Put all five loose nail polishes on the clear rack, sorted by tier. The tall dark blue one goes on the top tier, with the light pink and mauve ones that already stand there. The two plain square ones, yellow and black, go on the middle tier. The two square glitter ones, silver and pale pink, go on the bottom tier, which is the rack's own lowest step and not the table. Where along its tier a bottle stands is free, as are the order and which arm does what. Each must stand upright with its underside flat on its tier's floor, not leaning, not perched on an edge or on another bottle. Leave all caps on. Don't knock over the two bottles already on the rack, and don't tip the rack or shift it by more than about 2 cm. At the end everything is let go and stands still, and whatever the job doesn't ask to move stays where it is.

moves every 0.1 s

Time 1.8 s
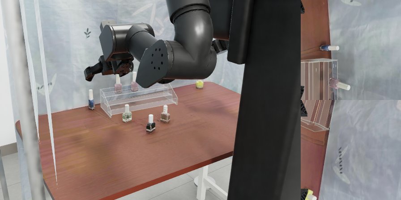C522 R550595596447558562574497567106e636544492 L456595529466559573590498543105e516545412

L495506509499504500460
L489512518498508500460
L480519530496514500460e441511520
L476524538495518500460e428509529
L468526544494520501462
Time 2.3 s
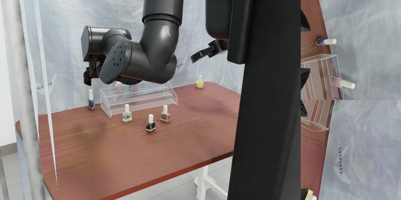C522 R550595596447558562574497567106e636544492 L449604542484564575598499522054e495549421

L469529548494521501472
L469526545495519501485
L472524539495517501495
L479517528496512501500
L485511519497508501500
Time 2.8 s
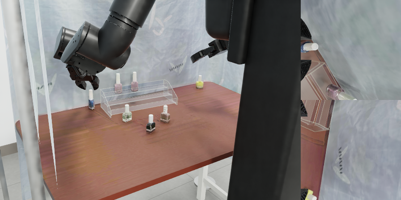C522 R550595596447558562574497567106e636544492 L438616561506570571600500492033e471547442

L494505509498504501500
L496502503
L499501500
hold
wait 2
L500507503500501500500
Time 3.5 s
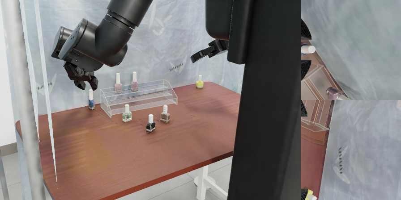C522 R550595596447558562574497567106e636544492 L436617562507571570600500490033e469546447

L500513506500502500500
L502517510500503499500
L503519513
L502516512500501500495
L503512510500501500495
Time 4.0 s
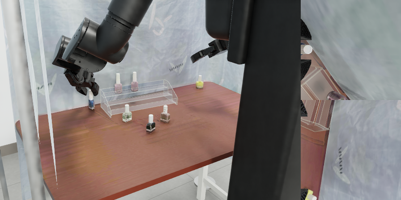C522 R550595596447558562574497567106e636544492 L437625567509571570599500487031e469546454

L501507507500500500494
L501504505
L501502503500500500479
L501501501500500500480
L501500501500500500486
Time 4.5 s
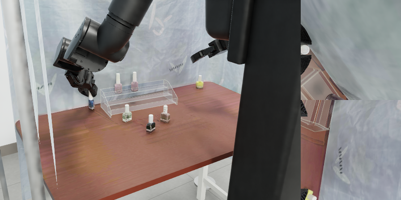C522 R550595596447558562574497567106e636544492 L437627569509571570599500487017e470546456

L501500501500500500492
L501500501500500500492
L501500500500500500492
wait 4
L501493499500499500490
L502485497500498500490
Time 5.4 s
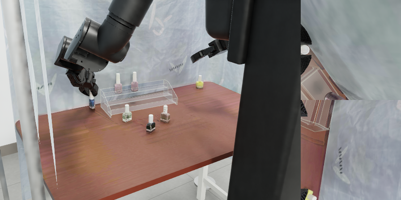C522 R550595596447558562574497567106e636544492 L438625569508571570599500488016e471547455

L501475496501489500490
L500472495501481500490
L506468495501477499490
L507464495501474499490
L511463497502474499490
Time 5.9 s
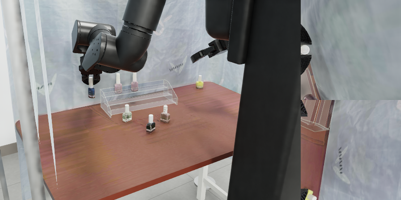C522 R550595596447558562574497567106e636544492 L438610566481571567596501526016e483552451

L514465499502474499490
L521474506502473499490
L527481513502473499490e542504526
L530494516501477498490e513500515
L524501516500478499490
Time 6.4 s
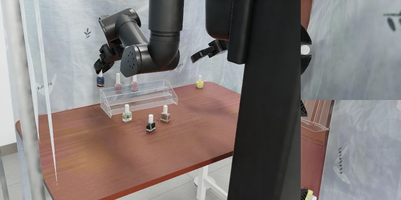C522 R550595596447558562574497567106e636544492 L448601569452570552574501567017e503556460

L520505515500485499490
L515505512500492499490
L505502505500496500490
L503500503
hold
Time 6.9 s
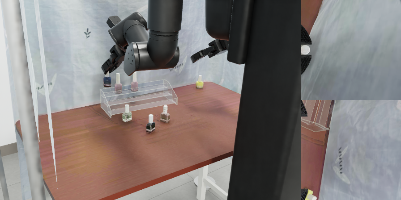C522 R550595596447558562574497567106e636544492 L453602573447571546566500576017e503556463

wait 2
L499506500
L500514500
L500520499
L501522498e483499493
L501518498e479499493
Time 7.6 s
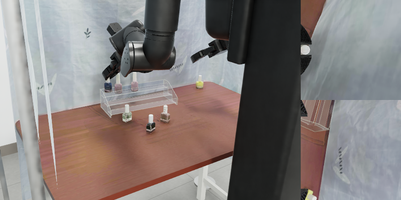C522 R550595596447558562574497567106e636544492 L453610572447571546565499576017e500556462

L499512499
L500505501
L499503500
L499502500500500500514e482497498
L499501501500500500508e478496497
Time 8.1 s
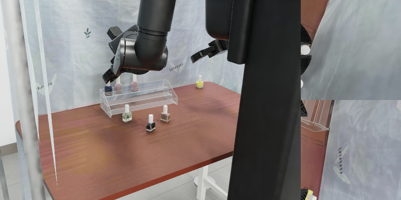C522 R550595596447558562574497567106e636544492 L453612572447571546565499576021e495555461

L497500501500500502505
hold
hold
hold
hold
L506492494
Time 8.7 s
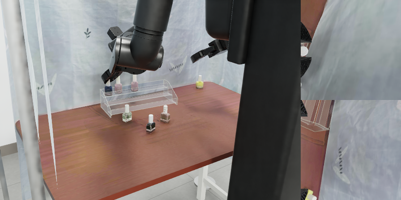C522 R550595596447558562574497567106e636544492 L453612572446570546565500576024e492555459

L512484488
L519482479498507498512
L522484472496513498512e476495466
L520489466495519498515e466490460
L524497465494525498510
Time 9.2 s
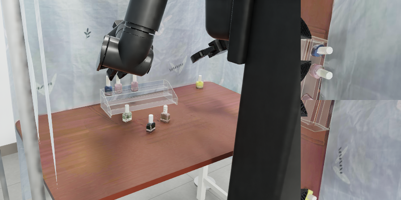C522 R550595596447558562574497567106e636544492 L464605560460575552580502559037e484552446

L522504462493525498506
L518508462493525497500
L517513462493525497500
L515516462492525498500
L514518466493523498500
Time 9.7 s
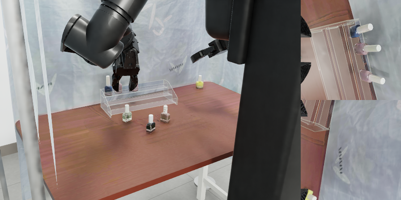C522 R550595596447558562574497567106e636544492 L474611541490584554599501517041e467541431

L510516472494520499500
L507512480496514499500
L504508487497510499500
L502504494499505500500
L499501499
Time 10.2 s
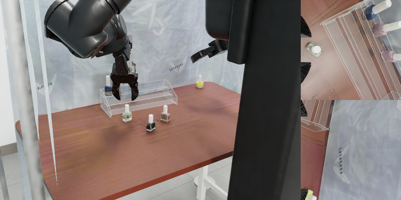C522 R550595596447558562574497567106e636544492 L477616533501587550600500498041e460535429

hold
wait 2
L500509504500496500500
L499517509500493500500
L502526512500491499500
L502530513500490499500
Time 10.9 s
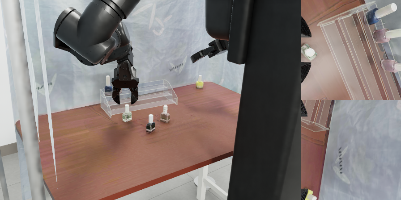C522 R550595596447558562574497567106e636544492 L476623538495586550600501508041e464540432

L503527510499492499495
L503521508499494499495
L501512507500497500488
L500507505500499500490
L500503503500500500473
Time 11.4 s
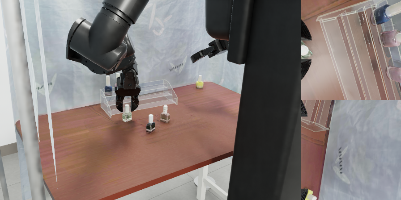C522 R550595596447558562574497567106e636544492 L476631541492587549599500515027e470545436

L500501502500500500477
L501500501501500500484
L501500501501500500492
L501500499500500500492
L501500499500500500492
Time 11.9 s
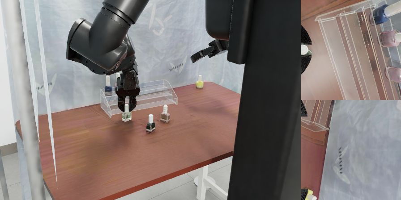C522 R550595596447558562574497567106e636544492 L476631541492586550599500515016e470545436

hold
hold
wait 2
L500491501500502500490
L499483502500504500490
L492470513500510500490
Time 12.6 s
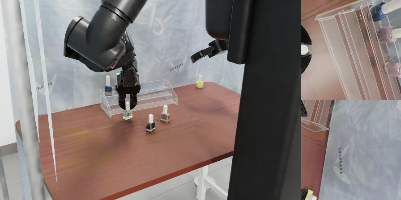C522 R550595596447558562574497567106e636544492 L477627541496587549600499510016e467543437

L487461521500515500490
L479467534502517501490
L477479539502517501490
L479494528500512502490
L485502518500508502490
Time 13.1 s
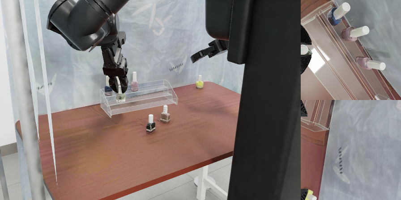C522 R550595596447558562574497567106e636544492 L469617555509586549599499483016e455535448

L495505508500504501490
L498501504
L500499502
L499499502
L499499502
hold
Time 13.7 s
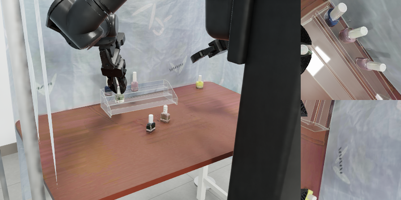C522 R550595596447558562574497567106e636544492 L468618556509587549598500481016e455535450

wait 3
L500507500
L500514500
L501520498
L502522497
L502518496
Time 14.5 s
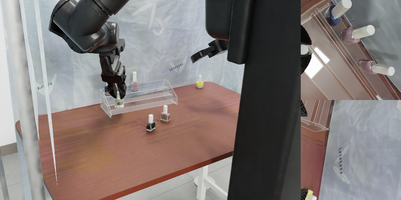C522 R550595596447558562574497567106e636544492 L468625557509586550598501481016e456536451

L502513497
L501508498
L502506498
L502504498499500499514
L502503498499500499513
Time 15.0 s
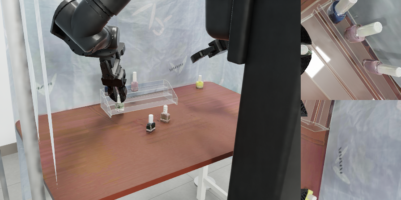C522 R550595596447558562574497567106e636544492 L468628556509586549598500481020e457537452

L501502498500500500510
hold
L501501498
L501501498
L500501498
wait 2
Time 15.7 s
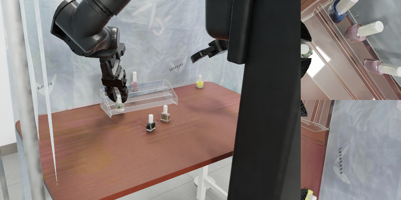C522 R550595596447558562574497567106e636544492 L468628556509586549598500481026e456536451

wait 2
L501489499500505500507
L503479499500510500507
L510468496500516501513
L520464491500520501511
L535476483501524501507
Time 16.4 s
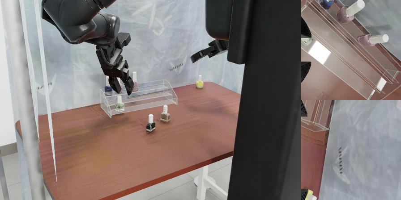C522 R550595596447558562574497567106e636544492 L475616552522587545590500457039e450530450

L545489476501526500500
L552498470500526500500
L550499472500526500500
L546499475500524500500
L539499478500521500500e501501501
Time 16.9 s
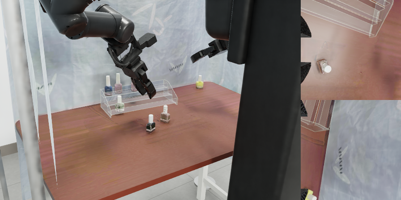C522 R550595596447558562574497567106e636544492 L499615538539587531562500422041e447526448

L528499484500515500500e502503500
L521500490501509500500
L511500495500504500500
L505499499
L501499502
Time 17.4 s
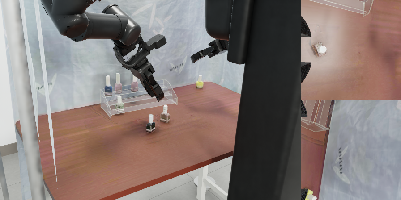C522 R550595596447558562574497567106e636544492 L506615534542587526553500415041e448527449

L501499502
L500499502
L500499502
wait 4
L505509503500502500500
L510519506500505500500
L515527508500506500500
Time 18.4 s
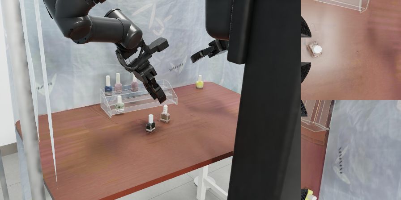C522 R550595596447558562574497567106e636544492 L509620536544587524549500413041e450529452

L516531509500506500500
L514527507500505500495
L510523506500503500495
L506515504500502500488
L504509501500501500490
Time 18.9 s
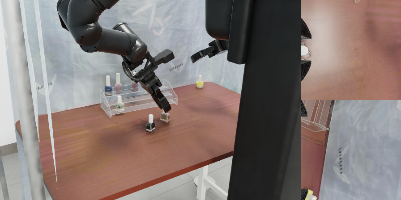C522 R550595596447558562574497567106e636544492 L515630540545586522543500410033e455534459

L502504500500500500473
L501502499500500500477
L501502499500500500484
L501502499500500500492
L500501499500500500493
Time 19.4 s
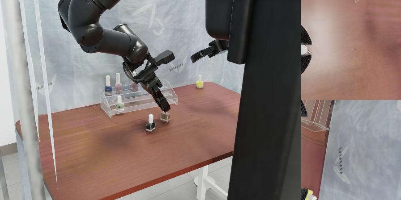C522 R550595596447558562574497567106e636544492 L515631540545586522543500410015e455535459

L500501498500500500493
L500501498
L500501498
L500501499
L499501499
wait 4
L498493500499499501490
L498484501499497501490
L494475510501489500490
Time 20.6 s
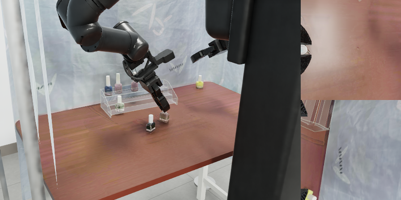C522 R550595596447558562574497567106e636544492 L514628539543587522547499412016e455534458

L490469519503481499490
L484473524502476499490
L480478528501474499490
L476483533502472499490
L475487533502472499490
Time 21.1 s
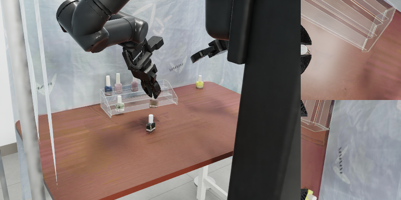C522 R550595596447558562574497567106e636544492 L503620550528587540582500442016e459539455

L474492532501472499490
L474494533502472499490
L477495530502475499490
L479496526501478499490
L485496520501484499490e526513510
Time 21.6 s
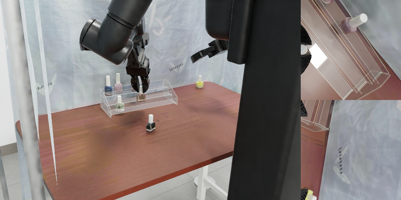C522 R550595596447558562574497567106e636544492 L490619563508587548598501482016e473548458

L491496515501489499490e519509508
L495496509501494499490
L499495506
L500496504
L501496504
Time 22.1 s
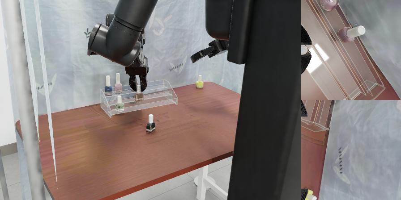C522 R550595596447558562574497567106e636544492 L488619565505587549599500490016e477550460

L500495505
L500495505
L500496504
L500497503
L500497503
L500498502
hold
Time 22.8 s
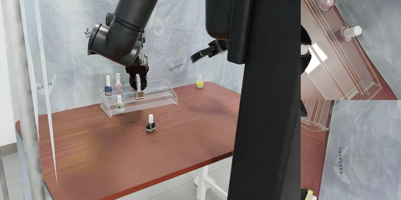C522 R550595596447558562574497567106e636544492 L488618566505587550599500490016e477550460

hold
hold
L500507500
L500514500
L500521498
L500522498
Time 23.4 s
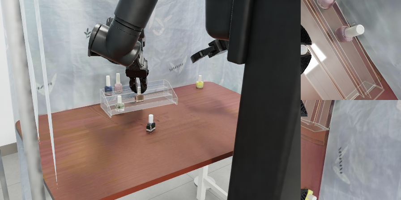C522 R550595596447558562574497567106e636544492 L488623567505586550600499490016e477550460

L500518497
L500514497
L500509498
L501506498
L501504499500500501514
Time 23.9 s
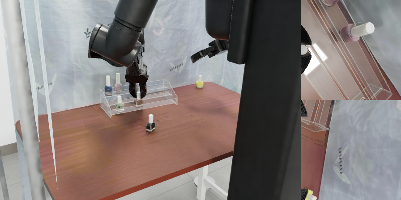C522 R550595596447558562574497567106e636544492 L488627567505586550600500490016e478550460

L501503499500500500513
L502503498499500500510
L501503497
L501502498
L500502498
L500502498
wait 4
L501489494500503500507
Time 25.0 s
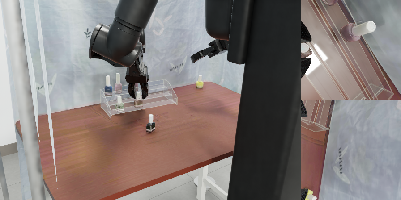C522 R550595596447558562574497567106e636544492 L488627566505587549599500490027e477550458

L502478488500505500507
L504474472501507500514
L507475456501508500511
L508482440500510500507
L511486435501511499500
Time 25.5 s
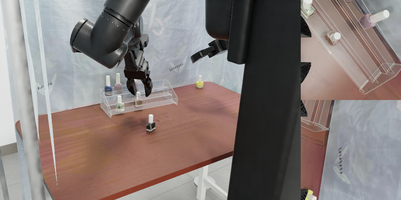C522 R550595596447558562574497567106e636544492 L491617545512587548597500475041e468544441

L510492431500511500500
L512495431500511500500
L511497438500510500500
L509499443499509500500
L507499460500507499500
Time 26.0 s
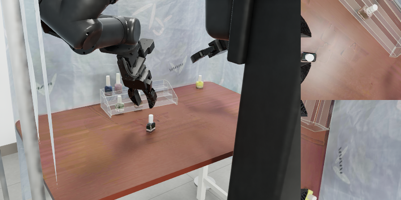C522 R550595596447558562574497567106e636544492 L496615514521587545591500459041e458527417

L505499473500504499500
L502499488
L500499497
L499498502
L499498502
L500498502
L500498502
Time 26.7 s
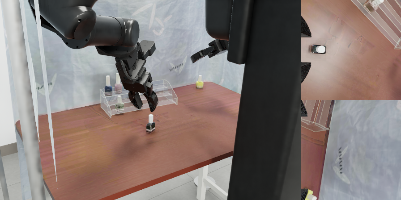C522 R550595596447558562574497567106e636544492 L496615509522587545590500456041e457522413

hold
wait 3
L502501504500496500500
L504501509500491500500
L509507515500482500500
L510512520500475500500
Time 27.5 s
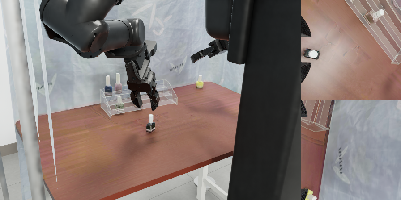C522 R550595596447558562574497567106e636544492 L497617514511587549597501475041e465530413

L511520515500473498500
L507525510500473499500
L506524503499478499500
L506519501499483498500
L501517500499488499495
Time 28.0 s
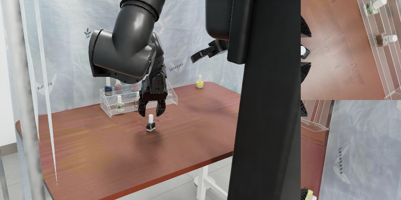C522 R550595596447558562574497567106e636544492 L500627519493587550599500514041e487543413

L501516500500493500495
L500512500500497500488
L502509498499499499490
L502505499500500500472
L502502501500500500476
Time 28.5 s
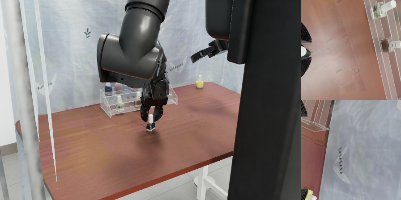C522 R550595596447558562574497567106e636544492 L500631519490586549598500519020e490545414

L502502500500501500484
L502502499500501500492
L501502499499500500492
L501501499499500500492
hold
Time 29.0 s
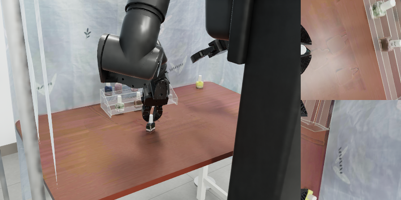C522 R550595596447558562574497567106e636544492 L500631519490586549598500519016e490545414

L501501499
L500501499
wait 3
L500491500
L500480501
L495462515502504500490
L492450526502509500490
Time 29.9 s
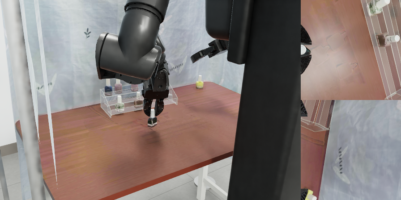C522 R550595596447558562574497567106e636544492 L501623519495588547599499513016e488545417

L482449547503513501490
L478453563504514501490
L474463574504514502490
L474473577503514502490
L475483576502515501490
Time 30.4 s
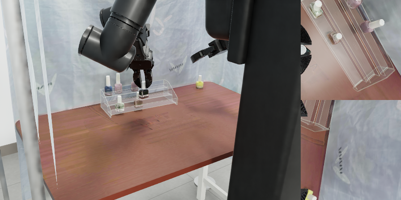C522 R550595596447558562574497567106e636544492 L492607549509587548599498486016e473547446

L475489576502515502490e451468571
L476499566502513503490e461466559
L479508556502512502490
L487515533501509502490
L493516517501506502490
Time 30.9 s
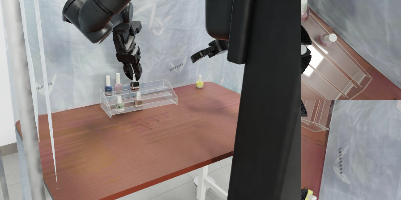C522 R550595596447558562574497567106e636544492 L483611574517587546594499466016e459535470

L501509507501503500490
L501501504
L502496505
L502496504
L502496504
L502496504
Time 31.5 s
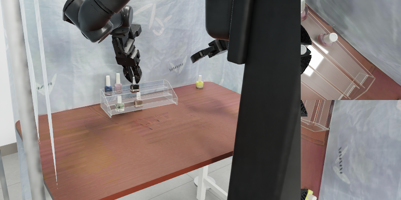C522 R550595596447558562574497567106e636544492 L483613574518587546594499465016e458535471

L501497504
L501498503
hold
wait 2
L500507501
L499514501
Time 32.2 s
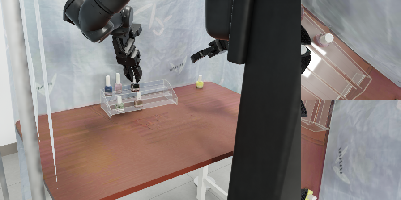C522 R550595596447558562574497567106e636544492 L483613576518586548594500465016e459535471

L500520499
L500522498
L501518497
L501514496
L501509497
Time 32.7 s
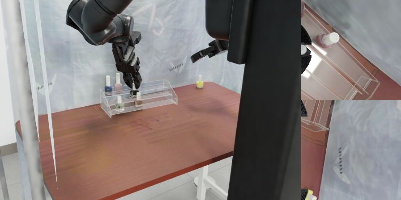C522 R550595596447558562574497567106e636544492 L483621576518586547594500465016e461536472

L502507498
L501504498499500500514
L501503498499500500513
L501502498499500500510
L501502498
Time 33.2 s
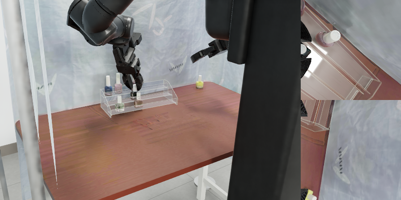C522 R550595596447558562574497567106e636544492 L484622576518587547594500465026e461537472

L500502498
L500502498
L500502499
L500501499
hold
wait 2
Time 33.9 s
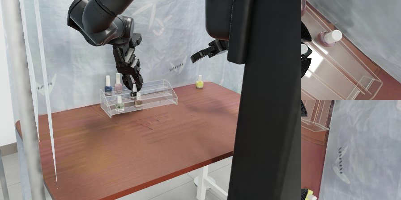C522 R550595596447558562574497567106e637545494 L483622576518587546594500465027e461537472

R505505510498499499460 L500491500
R510511520497498497460 L500483499
R519517536496497495460e511505544 L495470497501500500515
R522522544494495495460e513503555 L493463493501500500515
R529524555495495493472 L490467486501500501511
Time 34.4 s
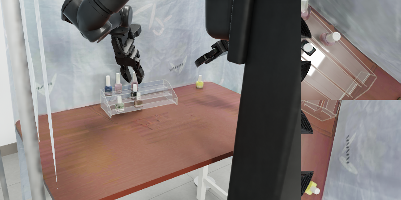C522 R557603609446566552569499572055e639546510 L483611572518587546593500464039e457534469

R530526558494495493482 L489474480
R527524553494495493492 L491487480
R525521548495496494500 L493495485
R515515532496497496500 L497499492
R510510523497498497500 L498500497
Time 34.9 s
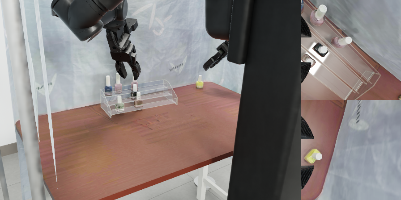C522 R568614630449576541563500578042e640544534 L479606565517587546593500464041e453532462

R503505511
R502501505
hold
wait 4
R495510503
R491520507
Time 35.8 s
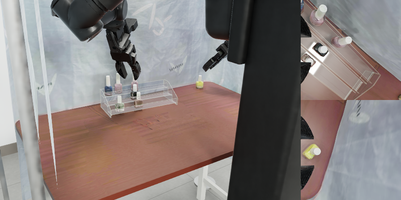C522 R568617634450577540562500578042e637543538 L479606565518587546593500464041e453532462

R486528509500501500500
R485531511
R486527509499501500494
R489521508499501500494
R492512506500500500487
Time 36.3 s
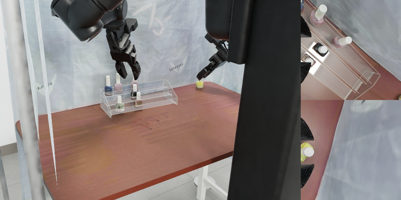C522 R562630638451577541563500577037e628546542 L479606565518587546593500464041e453532462

R495508503500500500489
R497504502500500500472
R498502500500500500477
R499500500500500501485
R499500500500500501493
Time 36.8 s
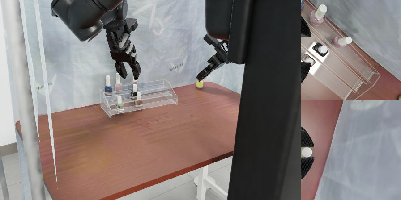C522 R561631639450577541563500578015e626546543 L479606565518587546593500464041e453532462

R500500499500500500493
R500500500500500500493
hold
hold
R499490499
R498481498
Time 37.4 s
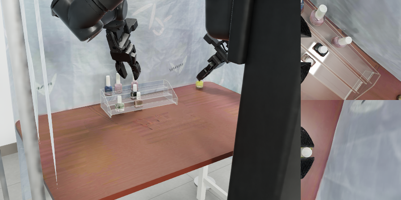C522 R561629638450577540563501577015e627546543 L479606565518587546593500464041e453532462

R491465494501498500490
R486455487501496500490
R471454475501493501490
R462460466501492500490
R454471457500492500490
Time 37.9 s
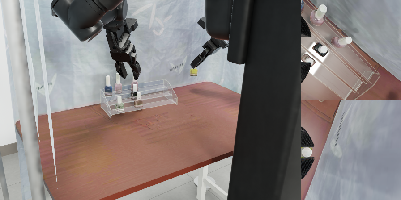C522 R549610627448577536556500583015e631546540 L479606565518587546593500464041e453532462

R450479453500491501490
R449487451500491501490
R449491452500491500490
R448494451500491501490
R448496451501491501490
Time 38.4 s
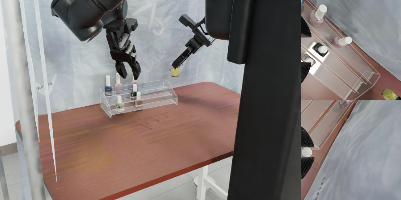C522 R524605603442577528544500590015e623550537 L479606565518587546593500464041e453532462

R455506456500492500490
R460512462500493500490
R477517478500495500490
R488519488499496500490
R498512498
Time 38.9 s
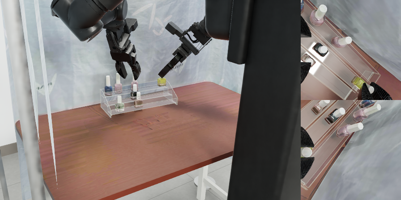C522 R511612590440577522536500593015e617552535 L479606565518587546593500464041e453532462

R500504499
hold
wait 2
R500507500
R499514500
R501520499
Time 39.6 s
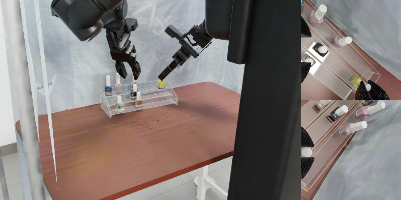C522 R510615591440577523535500594015e617552535 L479606565518587546593500464041e453532462

R501521499
R501518498
R500513498
R499508498
R500505499
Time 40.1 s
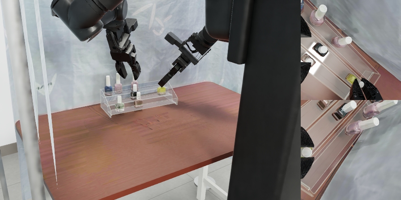C522 R511622590440577522535500594015e616553534 L479606565518587546593500464041e453532462

R500502499500500500514
R500501499500500500513
R499501499500500500511
R499501499500500500505
Re503499503
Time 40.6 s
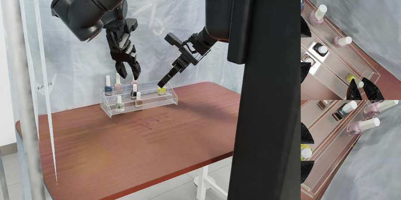C522 R510622590440577522535500594027e616553534 L479606565518587546593500464041e453532462

Re503498503
hold
hold
hold
hold
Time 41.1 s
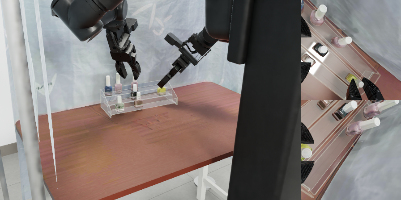C522 R510622590440577522535500594027e617552535 L479606565518587546593500464041e453532462

hold
hold
hold
R501491500
R501482500
R505470500501500501514
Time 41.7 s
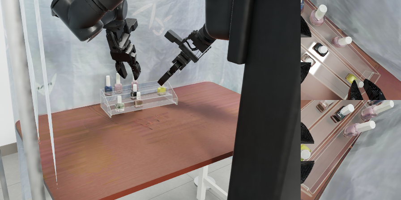C522 R511618589440577522535500594029e618552535 L479606565518587546593500464041e453532462

R510464498501500501514
R518469495500501500511
R523476493
R522488493
R517495495
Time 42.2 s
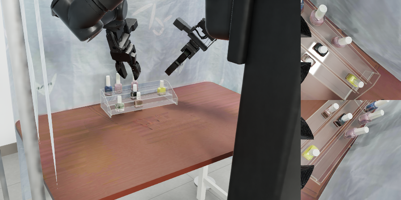C522 R519606587440577523536500593041e625550533 L479606565518587546593500464041e453532462

R510499497
R504499499
hold
hold
hold
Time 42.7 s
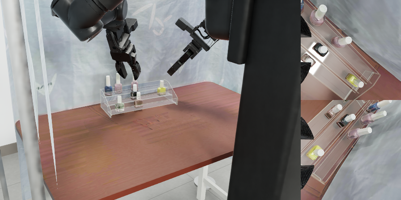C522 R521606586440577523536500593041e627550532 L479606565518587546593500464041e453532462

hold
hold
hold
hold
hold
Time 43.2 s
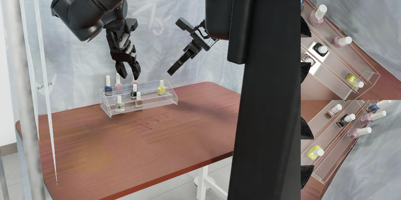C522 R521606586440577523536500593041e627550532 L479606565518587546593500464041e453532462

hold
hold
hold
hold
hold
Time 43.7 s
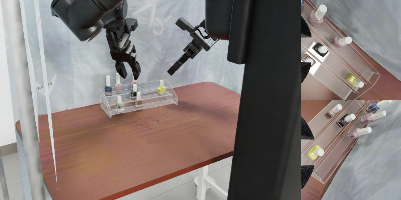C522 R521606586440577523536500593041e627550532 L479606565518587546593500464041e453532462

done
